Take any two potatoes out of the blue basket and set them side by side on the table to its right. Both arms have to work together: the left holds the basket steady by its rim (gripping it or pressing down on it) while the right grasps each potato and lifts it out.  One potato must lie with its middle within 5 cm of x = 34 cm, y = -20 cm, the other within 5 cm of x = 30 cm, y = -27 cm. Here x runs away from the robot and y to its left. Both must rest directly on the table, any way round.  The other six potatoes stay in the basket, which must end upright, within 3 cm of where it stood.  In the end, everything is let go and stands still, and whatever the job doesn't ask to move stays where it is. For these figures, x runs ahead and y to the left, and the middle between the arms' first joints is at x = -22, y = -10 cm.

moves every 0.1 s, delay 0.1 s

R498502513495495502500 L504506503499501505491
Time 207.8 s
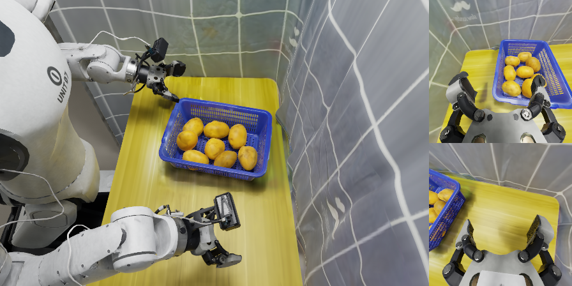C557 R508667294578559519523500403121e389661267 L475662410596528491491501400120e335637419

R497504526491489504500 L508512505497503510491
R497504533489486505500 L512512508497504511485
R498504532489487505500 L512511509498503511489
R498503533489487505500 L512511509498503510484
R498503532489486505500 L512511508498504510490
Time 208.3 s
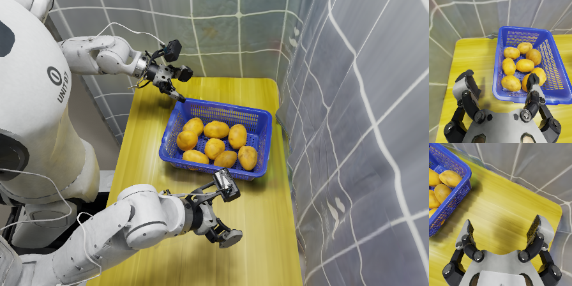C557 R506670307569569522541488410121e398660266 L478669412588545484486493401101e343642424

R498503532489486505500e534494498 L511513508498504511485
R498503532488487505500e535493500 L511513507497503511490
R498503532488487504500 L511514507497503511484
R499502533489486504500 L510514507498503511489
R498503533489486505500 L508515505498503511485
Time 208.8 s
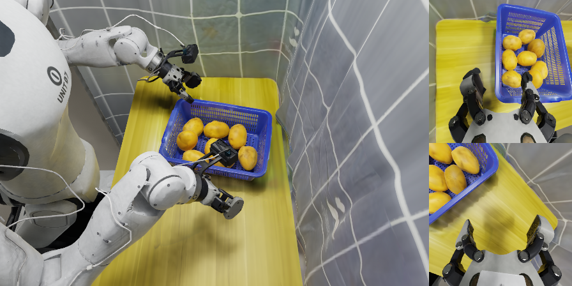C557 R504673324556580522563476426121e415656266 L482677414575561475482483403078e356647431

R499503530488487505500e572449466 L507516503497503511490
R502503525486487503500e567447482 L505518500497503509494
R503501527486486503500 L504518499498503507500
R501502528487486504492 L501517496499502505500
R500502530488487504492 L501513497
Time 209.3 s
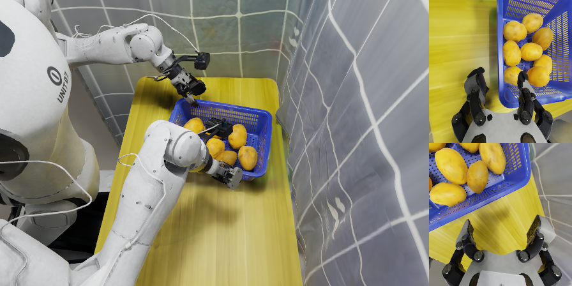C557 R502676340542589517581472449119e443637260 L484685414563571469480476405066e366649435

R500503530488487504488e535463529 L500511497500500500483
R501503530488487503492 L499510497500500500483
R503501517492492501495 L498507498500500500490
R501503515494493502491e513480519 L499504499500500500460
R500506516493493503492e513478522 L499502499500500500460
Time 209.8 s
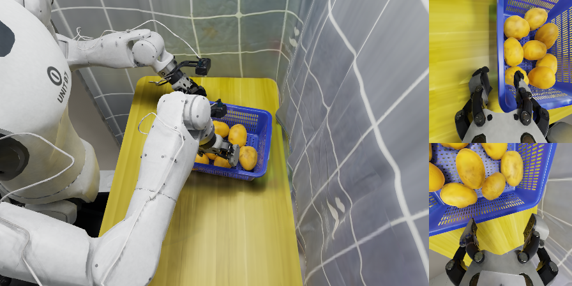C557 R501678353532594508592471472105e456624274 L485690413563572469481476405044e366649434

R501503517493493502495 L499501499500500500462
R501502511495495501500 L499501499500500501481
R501504508496496501492 L499501500500500501486
R501506507496496502492e507482512 L499501500500500500486
R501506506497496502495e508478511 L499501500500500500486
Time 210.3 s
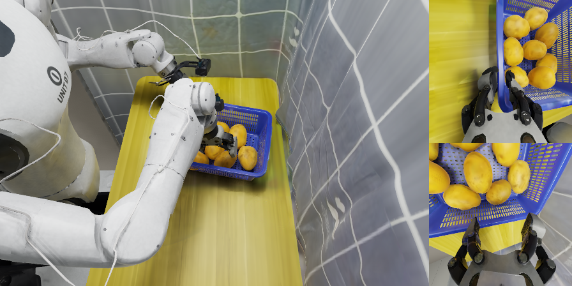C557 R500681360528596503595473484094e460618283 L485690413563572469481476405014e366649434

R505502503497497500500
R503503503497497500500
R500504505497497501500
R500505505497497501500e504482512
R501503504e505478510
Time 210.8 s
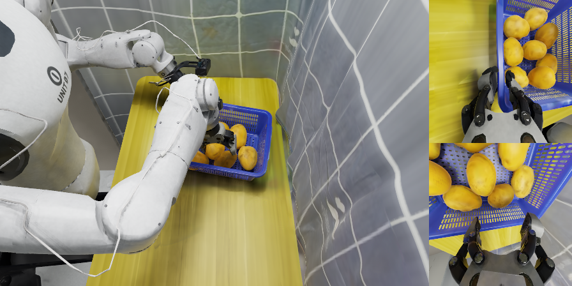C557 R500684362525597500596475491092e462612288 L485690413563571469481476405014e366649434

R505499500
R503499499
hold
hold
R504510498501500501500
R508521497502500502500
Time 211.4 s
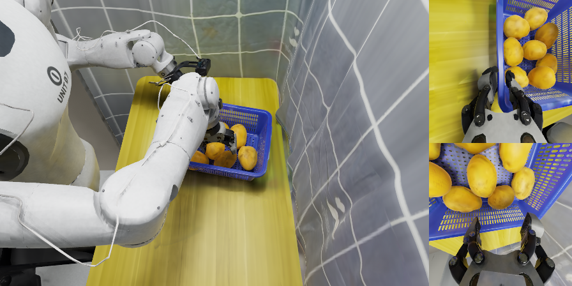C557 R501684363525597499596475493092e463608290 L484690413563571469481476405014e366649434

R508528495502501503500
R507530496502501503500e498507503
R505528497502501503500e498506504
R504524497
R503522499502500502500
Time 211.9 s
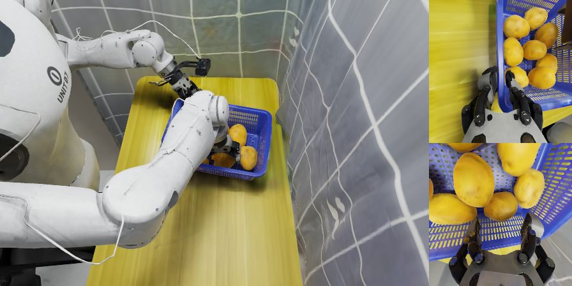C557 R505697362521598503597479491092e462612291 L484690413563571469481476405014e366649434

R502522500502500502500
R502513498500500501460
R500505499500500501460
R500501500500500500460
R500501500500500500460
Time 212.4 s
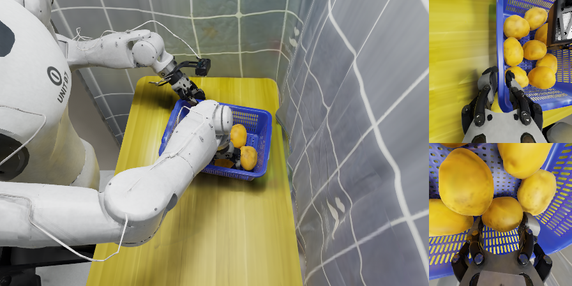C557 R506703361519598505598482491079e461614292 L484690413563571469481476405014e366649434

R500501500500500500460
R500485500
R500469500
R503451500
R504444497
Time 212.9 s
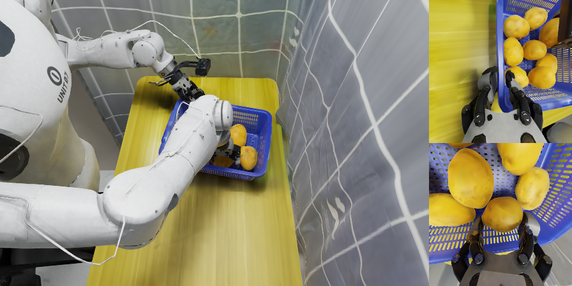C557 R505696361518598504598482491079e462611289 L484690413563571469481476405014e366649434

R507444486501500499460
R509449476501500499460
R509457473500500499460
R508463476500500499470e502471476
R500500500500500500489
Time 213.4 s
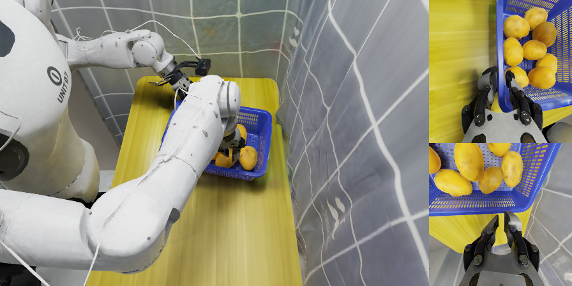C557 R508672352518598505598482490005e464600278 L484690413563572469481476405014e366649434

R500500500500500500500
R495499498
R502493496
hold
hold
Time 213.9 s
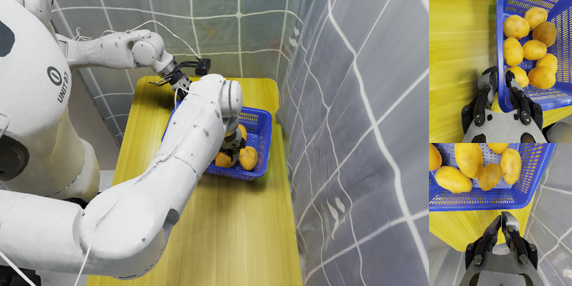C557 R508671351518598505598482490000e465596277 L484690413563572469481476405014e366649434

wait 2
R488496507501501500500
R476493514502502499500
R469491518503502499500
R468491517503502499500e501485502
R468492517503502500500e501482504
R470493516502501499500
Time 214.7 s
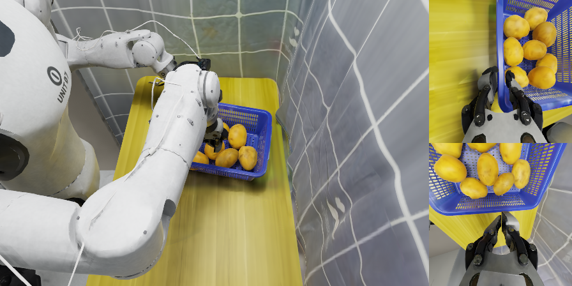C557 R496667358519598509597482484000e465594277 L484690413563572469481476405014e366649434

R469497517503502499527
R468500518503502499527
R470508518503501499540e501494513
R472515517503501499531e500495514
R485511507500501499519
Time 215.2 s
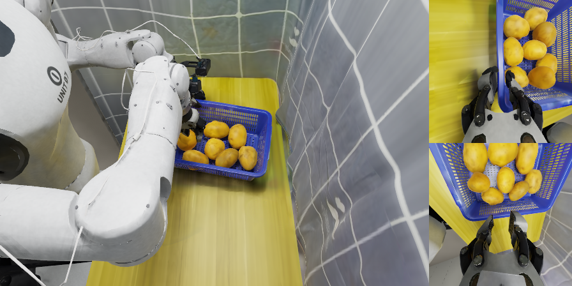C557 R481668367522597513596482478041e465592281 L484690413563572469481476405014e366649434

R491515504500501500533
R495520503502502500528
R494523503501501500517
R495515501e500503504
R498512501501501500528
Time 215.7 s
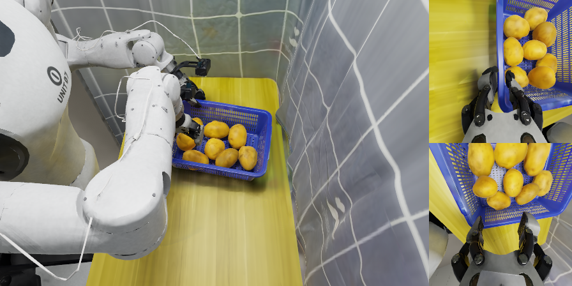C557 R477676369523596515595481475079e465594284 L484690413563572469481476405014e366649434

R502510500501501499528
R501511499500501500517
R501510499
R501508500501500500500
R500507500
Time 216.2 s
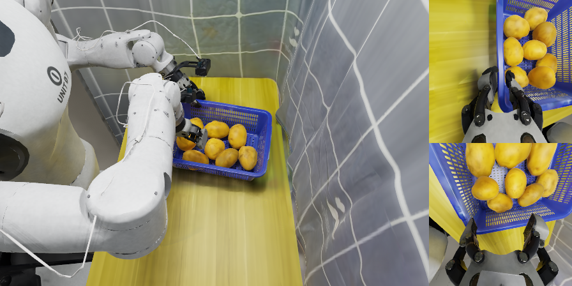C557 R477680369523596516595481474107e465596284 L484690413563572469481476405014e366649434

R500508499
R500508500500501500500
R501506500
R500503500
hold
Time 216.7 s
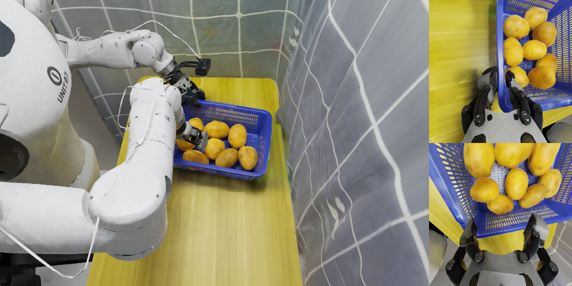C557 R477683369523596516595482473107e465598284 L484690413563572469481476405014e366649434

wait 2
R502514499499502499500
R504526499499503498500
R504533497498503499500
R505533497
R505531498
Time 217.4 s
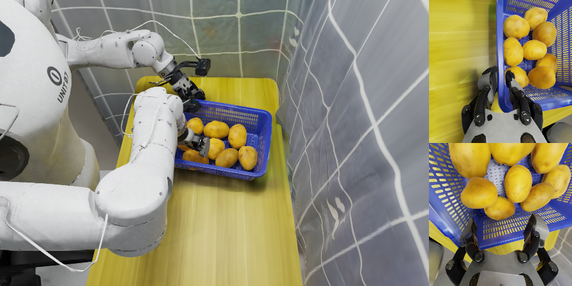C557 R479693369526596514593479470107e464603287 L484690413563572469481476405014e366649434

R504529498
R504527498e495521501
R504525497e495520500
R501515498500501500460
R500505499500501500460
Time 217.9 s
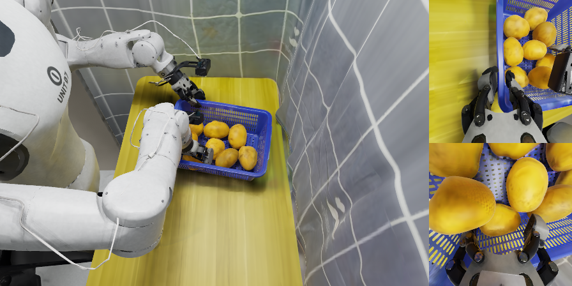C557 R482706368526596513593479470101e462611288 L484690413563572469481476405014e366649434

R499501500500500500460
R499500499500500501460
R499500499500500501460
R499500499500500500460
R499485499
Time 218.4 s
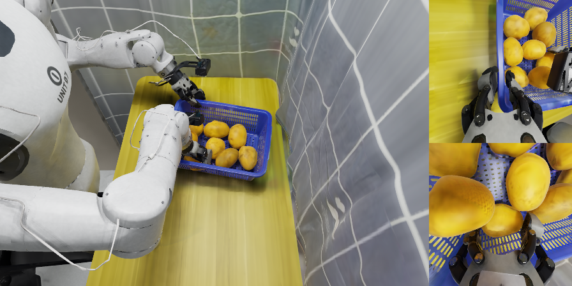C557 R482706368526595514593479470092e462611287 L484690413563572469481476405014e366649434

R499469499
R504453499500500500460
R506445497501500500460
R513445489501500499460
R500500500500500500460
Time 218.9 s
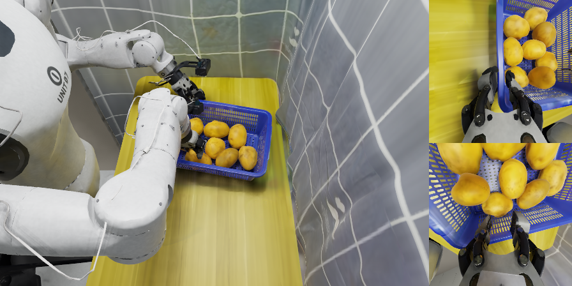C557 R482688365526596513593479470035e464602284 L484690413563572469481476405014e366649434

R500500500500500500472
R494497496499499502491
R505488499
hold
hold
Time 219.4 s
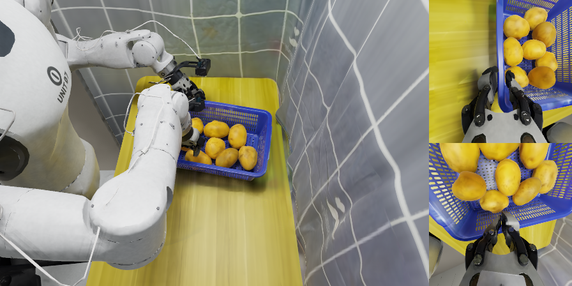C557 R483685365526596513593479470000e465600282 L484690413563572469481476405014e366649434

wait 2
R507498510502493502500
R513496519504487505500
R519495523505487505500
R518496523505487505500
R511498514503492503500
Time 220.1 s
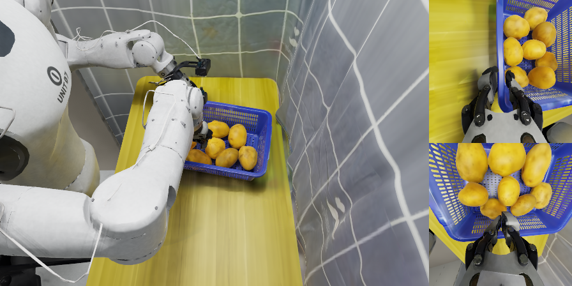C557 R487683372516596522598487487000e465600283 L484690413563572469481476405014e366649434

R510498511503494503540
R509499514503491504540
R511498514503492503530
R507499509502496502510
R505501507502497501540
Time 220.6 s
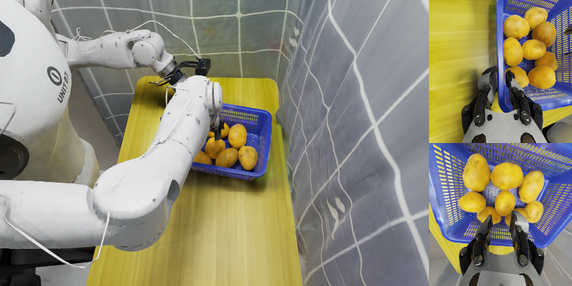C557 R492682378507596529600493501039e465600288 L484690413563572469481476405014e366649434

R505502508502495502540
R505502507502495502527
R505501506501497501508
R504502505501497501500
R503502506501497501500e498507506
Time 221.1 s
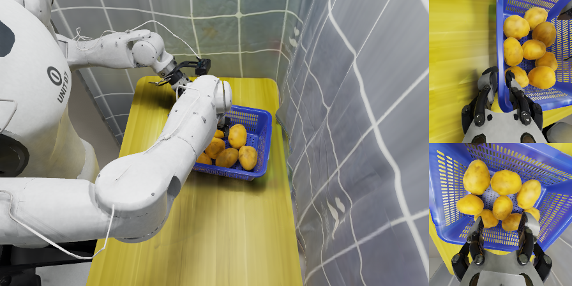C557 R494683381502595532600496508079e464601291 L484690413563572469481476405014e366649434

R504502506501497501500
R501501505
R501500502
hold
hold
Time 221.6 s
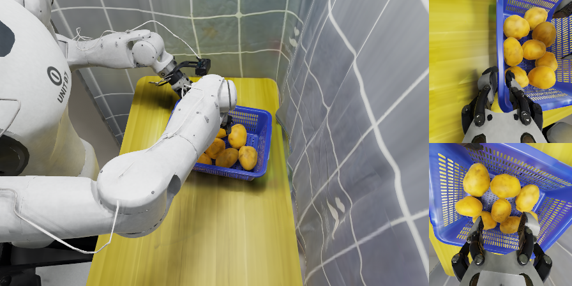C557 R495683383500595533599497511079e463604293 L484690413563572469481476405014e366649434

hold
R500513499499498498500
R500526498499496496500
R498534497498497498500
R499532497498499499500
R500521499
R500517499
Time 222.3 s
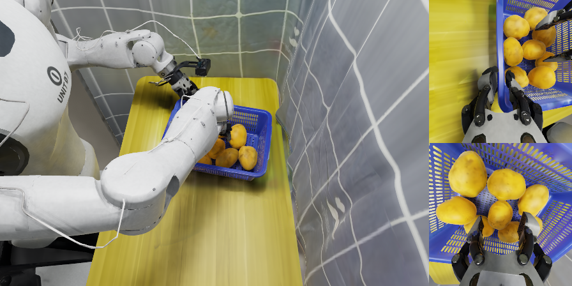C557 R496695383502595531599493515079e462608296 L484690413563572469481476405014e366649434

R501517500
R500517499
R499512499
R500509499e497509501
R500509499
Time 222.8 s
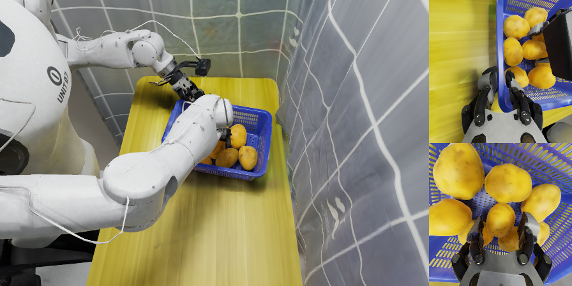C557 R496702383503595531599492515079e461612298 L484690413563572469481476405014e366649434

R499508500
R500507501
R501507500
R500507499
R500506499
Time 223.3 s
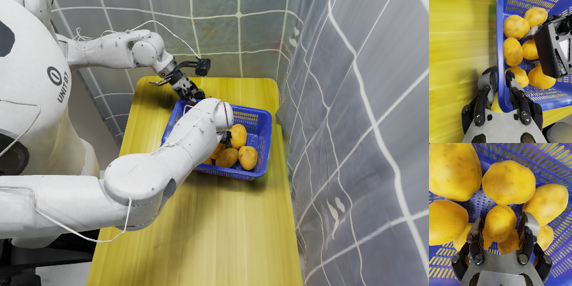C557 R496705383502595531599493515079e460614299 L484690413563572469481476405014e366649434

R500504500
R500502500
hold
hold
hold
R499501499500499500460
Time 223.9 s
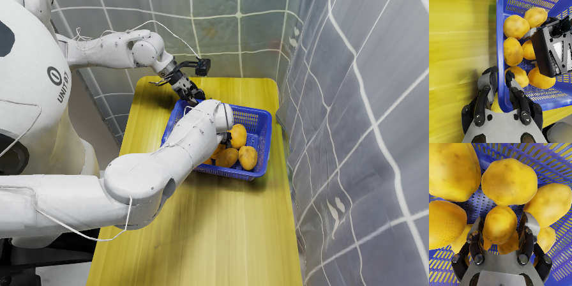C557 R496706383502595531599493515079e459615300 L484690413563572469481476405014e366649434

R500500500500499500460
R501500499500500500460
R501500499500500500460
R500500499500500500460
hold
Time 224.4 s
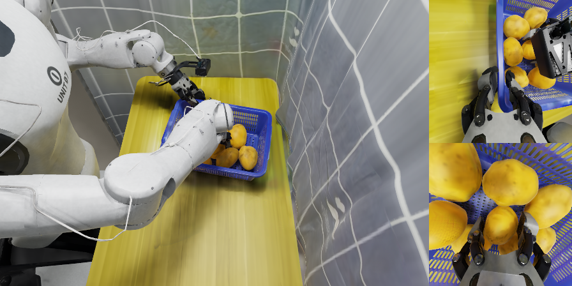C557 R496706383502595531598493516075e459615300 L484690413563572469481476405014e366649434

hold
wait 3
R498500499
R498500500
R499500500
hold
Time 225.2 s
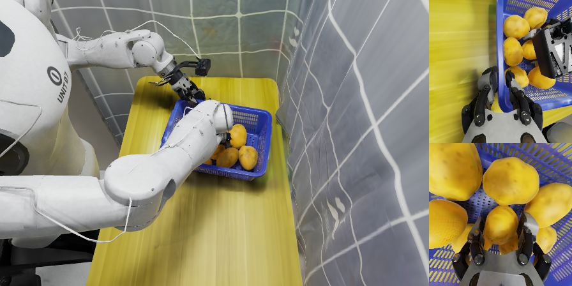C557 R496706382502595531598493516075e459615299 L484690413563572469481476405014e366649434

hold
R499496501
R499492501
R500485502
R501479503
R502473501
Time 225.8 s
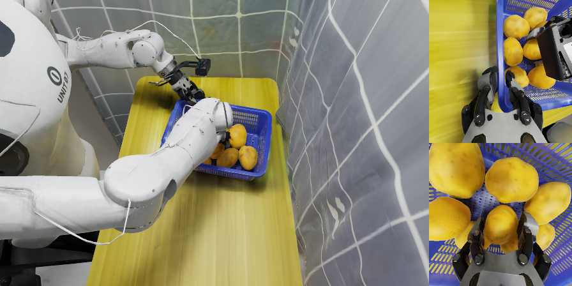C557 R495703382502595530598493516075e460613297 L484690413563572469481476405014e366649434

R503469498
R504465495
R505462494
R510461480
R514461467e504488461
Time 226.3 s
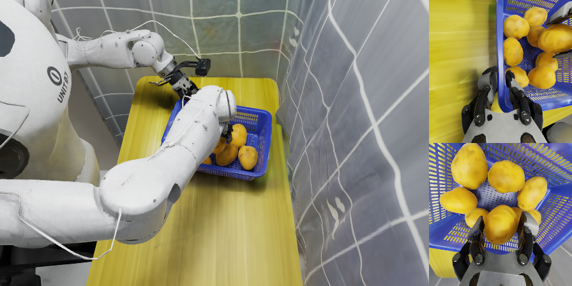C557 R496688377501595530598494516075e463606290 L484690413563572469481476405014e366649434

R516466463e502491461
R513469471
R506482486
R504492497
R499497503
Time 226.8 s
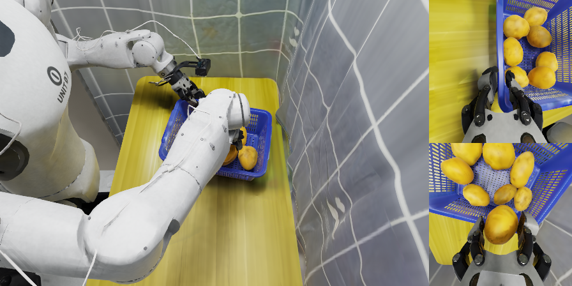C557 R502676363502595530599493516075e464601276 L484690413563572469481476405014e366649434

R499497503
R500497503
R500497503
R500498502
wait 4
R505499487
R509499475
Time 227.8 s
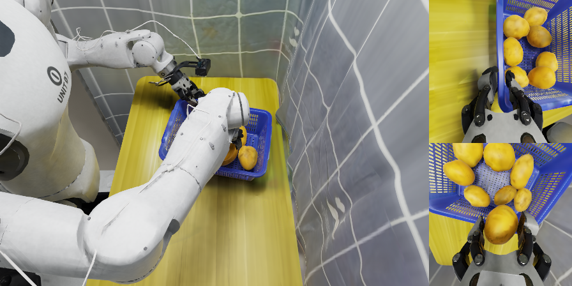C557 R502675363502595531598493516075e464601275 L484690413563572469481476405014e366649434

R513499466
R512500467
R512501466
R511501466
R511502466
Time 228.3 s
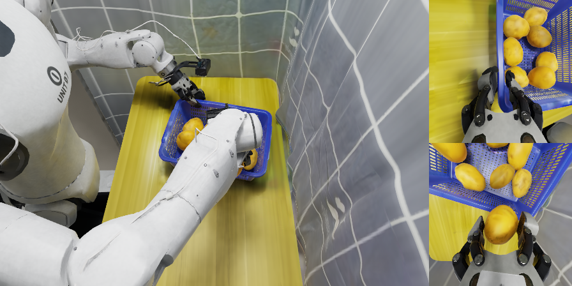C557 R507675348502595531598493516075e462600264 L484690413563572469481476405014e366649434

R512504466e493505480
R512507466e493507482
R511509467
R510512468
R511514469
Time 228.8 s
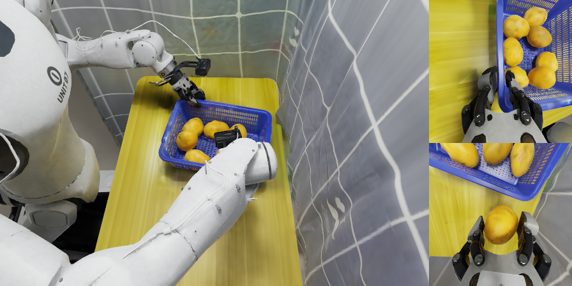C557 R513677331502595531598492517075e459602256 L484690413563572469481476405014e366649434

R510518471
R509521472
R507526475
R506529478
R503532484e500507502
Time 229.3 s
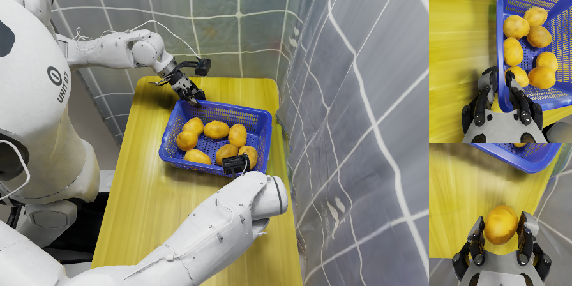C557 R518687318502595531598492516075e456605252 L484690413563572469481476405014e366649434

R502532488e501505505
R501522491
R500518494
R500518497
R499519497
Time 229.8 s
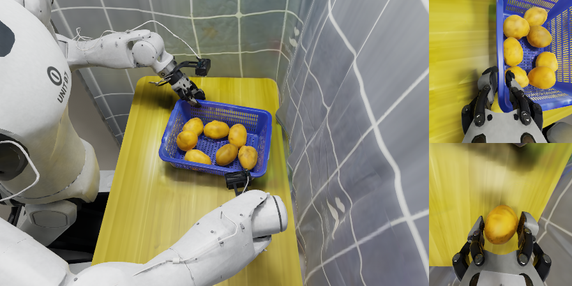C557 R519698314502595532598492516075e457608254 L484690413563572469481476405014e366649434

R499516498e503498506
R499511498e504494505
R500508496
R501507497
R499508498
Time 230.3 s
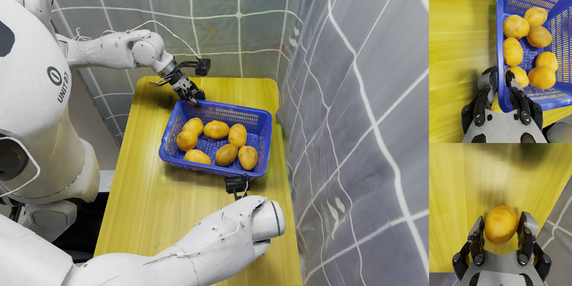C557 R519704314502595532598493516075e458609257 L484690413563572469481476405014e366649434

R498509499
R499509499e503496505
R499508499e504494506
R500504496499500500516
R501502497499500500516
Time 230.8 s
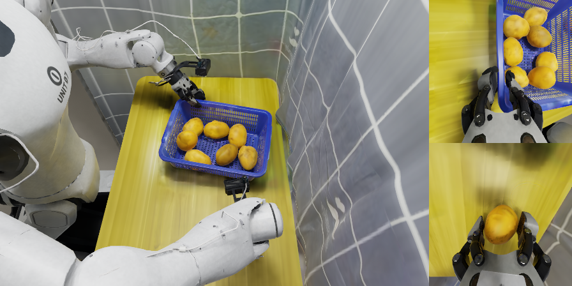C557 R519707314502595532598493516075e458608258 L484690413563572469481476405014e366649434

R500501498499500500514
R499502498
R499502498
R499502498
R499502499
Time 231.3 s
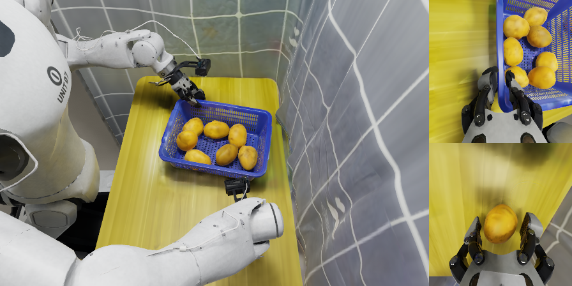C557 R519707314502595531598492516089e458608258 L484690413563572469481476405014e366649434

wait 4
R499482499
R497464499
R500451501502508496500
R500448502503514493500
R494452510503515493500
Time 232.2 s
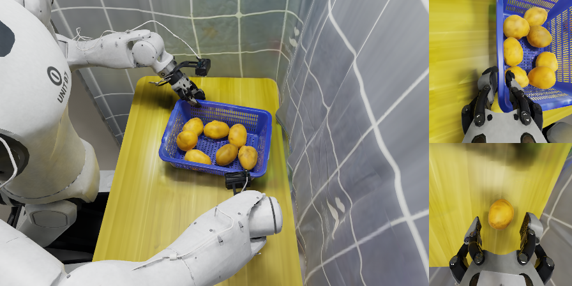C557 R518694313507595531599490507089e457601252 L484690413563572469481476405014e366649434

R492456520503514493500
R489471529503512495500
R490483532502510495500
R489493533502509496500
R489495535502509496500
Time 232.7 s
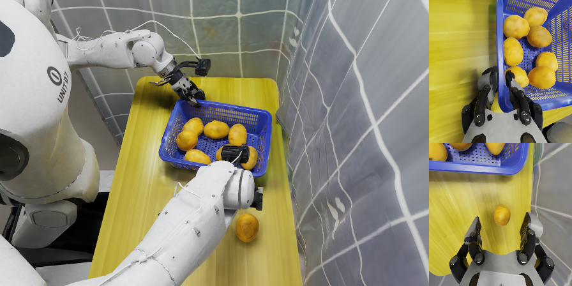C557 R515679324525592530596479482089e454596246 L484690413563572469481476405014e366649434

R489498535502510496500
R488498536502510496500e507515516
R487498535502510496495e507516519
R487498537503510496495
R488498536502509496491
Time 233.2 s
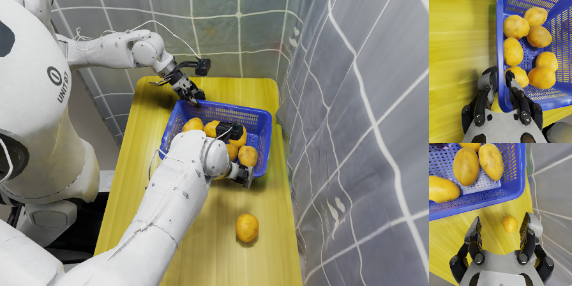C557 R511678340539589525588472462087e458601254 L484690413563572469481476405014e366649434

R489498535502509496493
R493498522501505498500
R493499519501504498494
R496498518501507497495
R493499521501505498500
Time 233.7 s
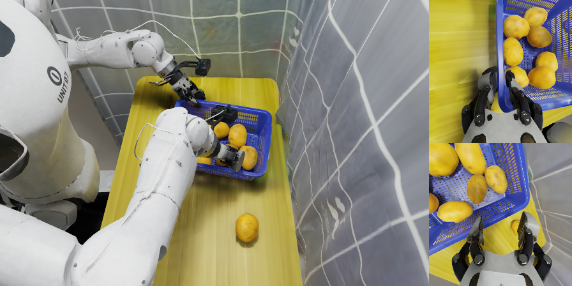C557 R508677353547586521580468449076e462604264 L484690413563572469481476405014e366649434

R496499513501504499500e501508512
R497499511501503499494e500508510
R497499511501503499494
R497498510501503498500
R499498508500503498500
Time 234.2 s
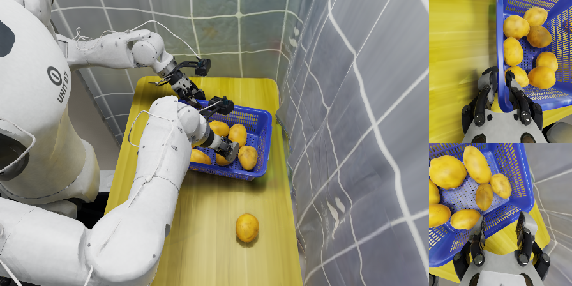C557 R506677359551584519575467443070e463606272 L484690413563572469481476405014e366649434

R498500507
R498500507500502499500
R499499506
R498500506501502499500
R500500503e499506503
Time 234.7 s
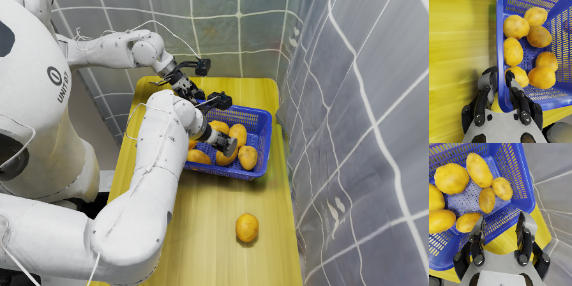C557 R505676363553583517572466440069e463607276 L484690413563572469481476405014e366649434

hold
hold
hold
hold
R501510509501501499500
R502521519502503498500
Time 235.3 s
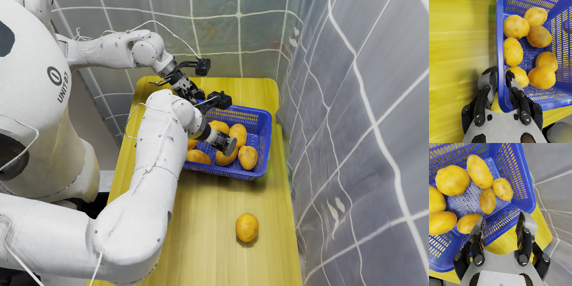C557 R505677364554582517571465439069e463609277 L484690413563572469481476405014e366649434

R499529522502503498500
R499531521503502498500
R501534516502502499500e488531517
R502534511501502500500e486531514
R499523506
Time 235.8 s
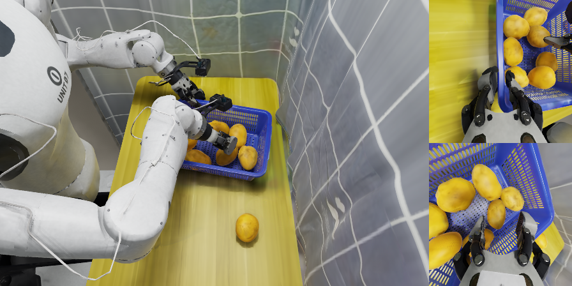C557 R507691373559579518567465435069e460619286 L484690413563572469481476405014e366649434

R500518500
R504517498
R504518496
R502513498
R501510499e494511500
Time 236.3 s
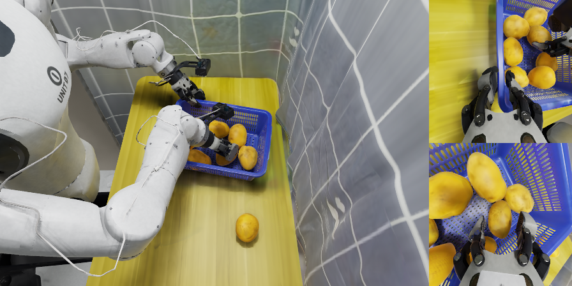C557 R509700373558579518567466434069e456626288 L484690413563572469481476405014e366649434

R501509499e494511499
R500509498
R501507498
R501506498
R501507498
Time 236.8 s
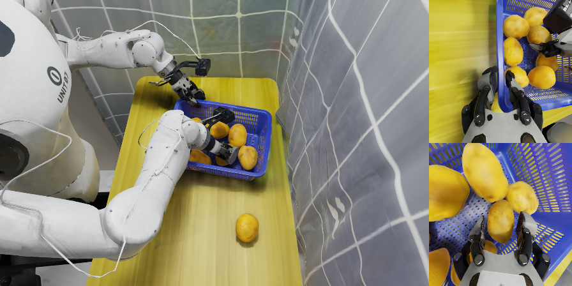C557 R509704372558579518567466434069e454629288 L484690413563572469481476405014e366649434

R502507498
R501504499
hold
hold
hold
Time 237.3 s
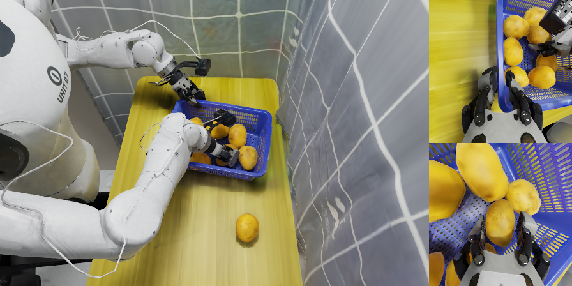C557 R510706371558580517567466434069e454630288 L484690413563572469481476405014e366649434

hold
R500500501500500499460
R500500501500500499460
R499500500500500500460
R500500500500500500460
R500500500500500500460
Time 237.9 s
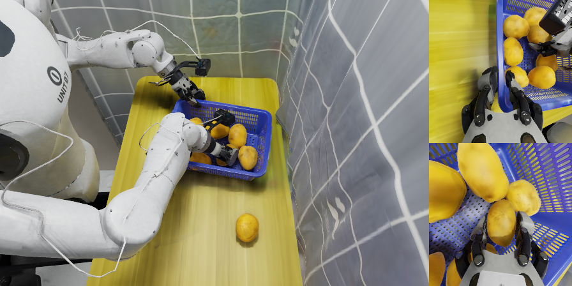C557 R510706372559579518567465434060e454630288 L484690413563572469481476405014e366649434

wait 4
R500496500
R500492500
R501485500
R502480500
R504473498
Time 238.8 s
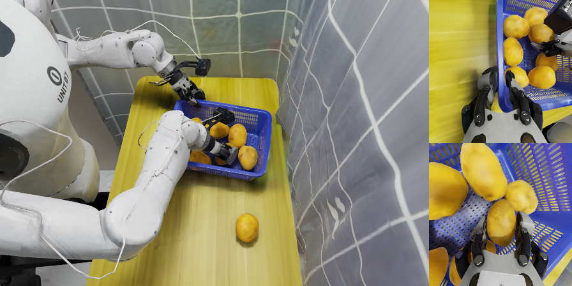C557 R509703371558580517567465434060e455628287 L484690413563572469481476405014e366649434

R505469497501499499490
R508465494501497499490e506489484
R509463492501496500490e506489482
R518461480501496499490
R526460470501494499490
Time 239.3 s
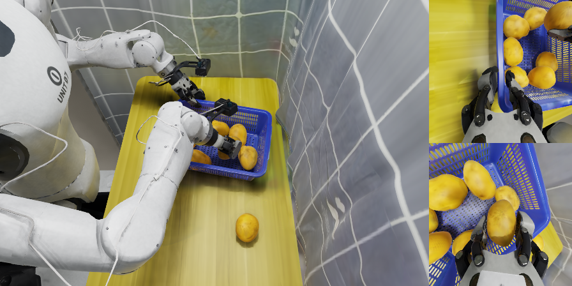C557 R511688368557580520570466438060e458622280 L484690413563572469481476405014e366649434

R528465466500495499490
R525469470501496498490
R514482485501497499490
R506492495
R501497501
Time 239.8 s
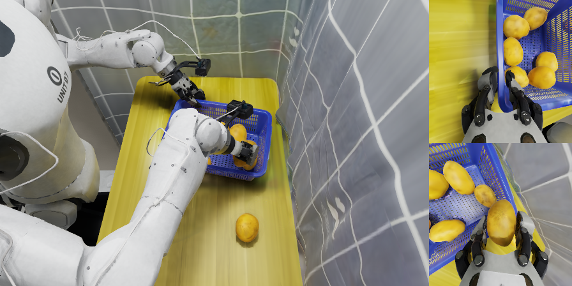C557 R521675356555579525575466443060e459615266 L484690413563572469481476405014e366649434

R501497501
R501497501
R501497501
R501498500
hold
hold
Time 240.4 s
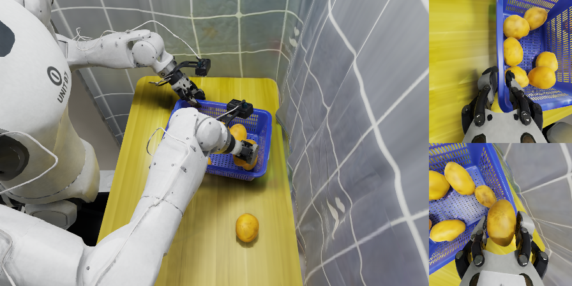C557 R521675356555579525575466443060e459615266 L484690413563572469481476405014e366649434

hold
R508497489500498500490
R516495479500496500490
R522494471500496499490
R522494471500496499490
R521496470500496500490
R522497471500496500490
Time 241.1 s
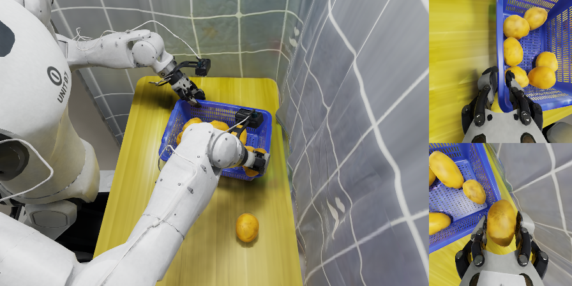C557 R528672346553579530580466450060e457613258 L484690413563572469481476405014e366649434

R520507473500497500490
R518516475500497500490
R513527480499496500490
R509533483499496501490e495515500
R505536489499495501490e495517503 L500500500500500500532
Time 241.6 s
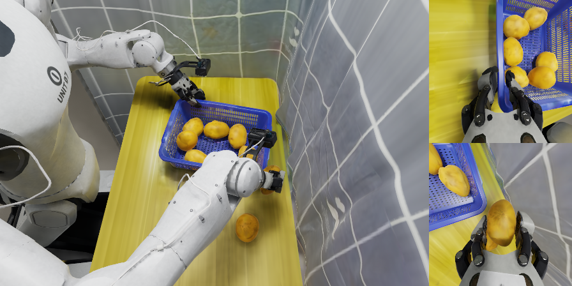C557 R537678335551579535583465457060e455613253 L484690413563572469481476405014e366649434

R504536492500496501490 L500500500500500500532
R502537495500495501490 L502490502500500500526
R501535495499496501490 L504481503500500499507
R499524497 L506482505
R499519499500499500490 L505483505
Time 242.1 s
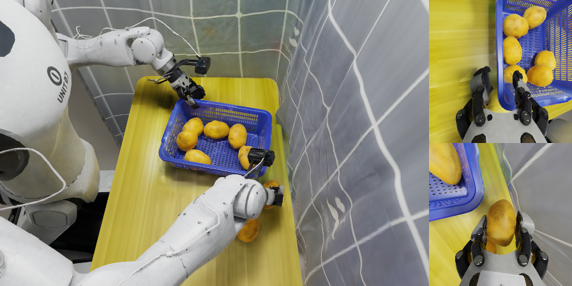C557 R538694332547579539587466465060e454619256 L484688414561573469481476405045e367649435

R499519500500498500490 L504482504
R498520498 L505481504
R499516499 L504484504
R499511499 L503488503
R499510499 L503489503
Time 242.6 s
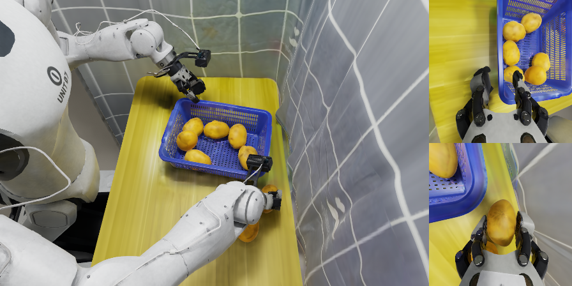C557 R539702332547579540587465466060e453622259 L484682415561573469481476405045e368649437

R499509500 L503490502
R499509500 L504489503
R499509500 L504489502
R499509499 L504489502
R498508499 L503491502
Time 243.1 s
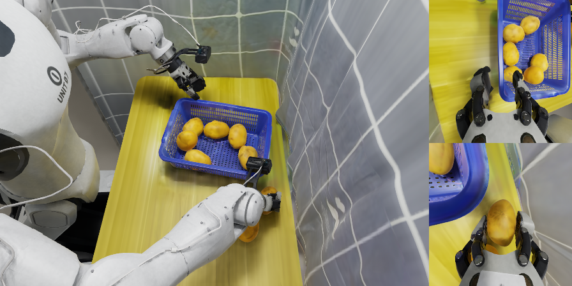C557 R539705332547579540587465466060e453623260 L484679416561573469481476405045e369648437

R499506499500499500516 L503493502
R499504500500499500516 L503495501
R499503500500500500514 L503495500
R499503499 L502495500e500497505
R498503499 L502496500e500497505
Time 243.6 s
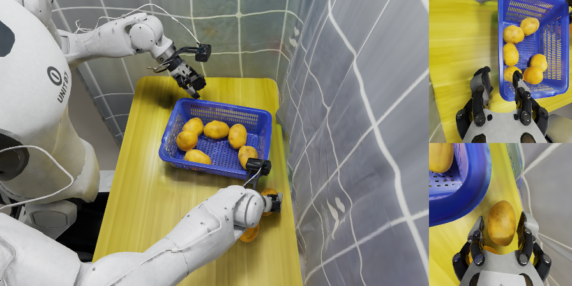C557 R539706332547579541588465466075e453623261 L485678417562572469481476405045e369648438

R498503499
R499503499
R499502499
hold
hold
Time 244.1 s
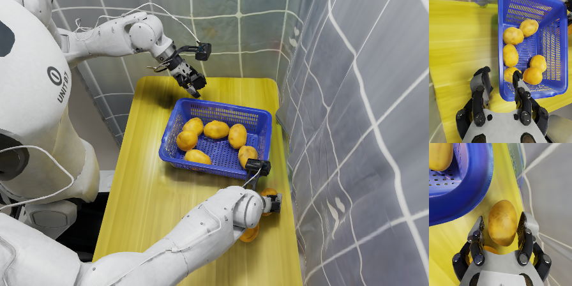C557 R538707331547579540588465467075e453623260 L485677416562572469481476405045e369648439

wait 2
R495485502
R490469504
R486455506
R483451504
R481457501
R482464499
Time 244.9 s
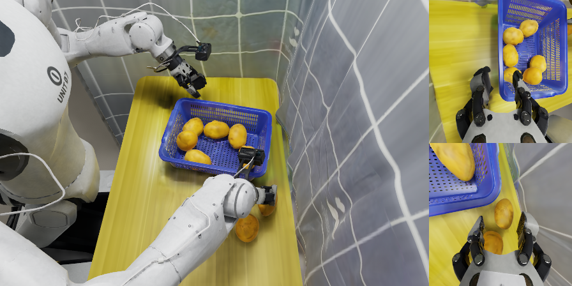C557 R531691332546579540588466466075e452618251 L485677416562572469481476405045e369648439

R490480499
R498491501e497502498
R501498500e498505501
hold
hold
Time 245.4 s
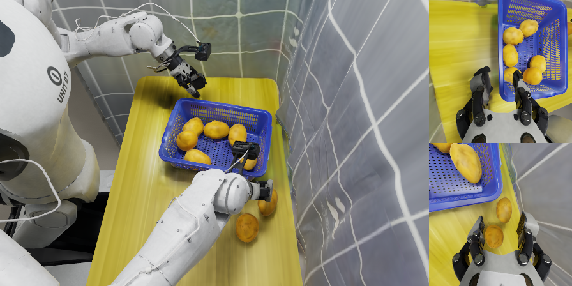C557 R528684332546579540588465467075e450617247 L485677416562572469481476405045e369648439

hold
hold
hold
hold
hold
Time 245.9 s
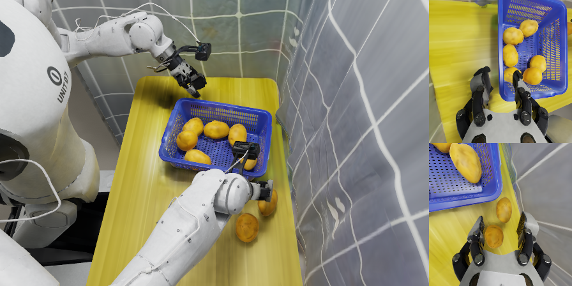C557 R528684332546579540588465467075e449617247 L485677416562572469481476405045e369648439

hold
hold
hold
hold
hold
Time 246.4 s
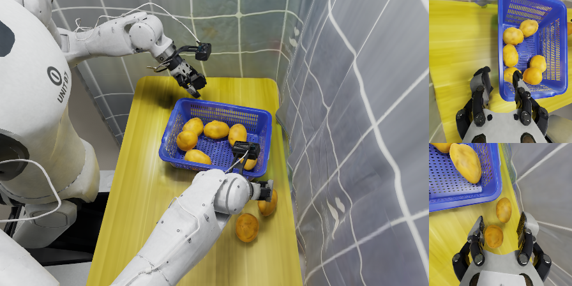C557 R528684332547579540588465467075e449617247 L485677416562572469481476405045e369648439

hold
hold
hold
hold
hold
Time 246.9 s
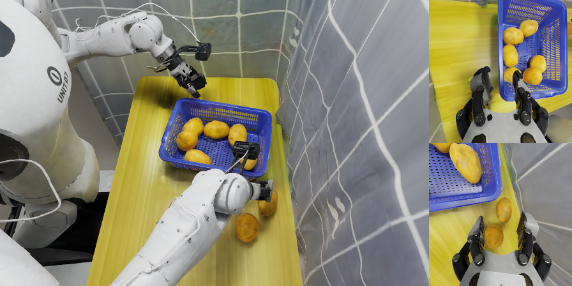C557 R528684332546579540588465467075e449617247 L485677416562572469481476405045e369648439

done
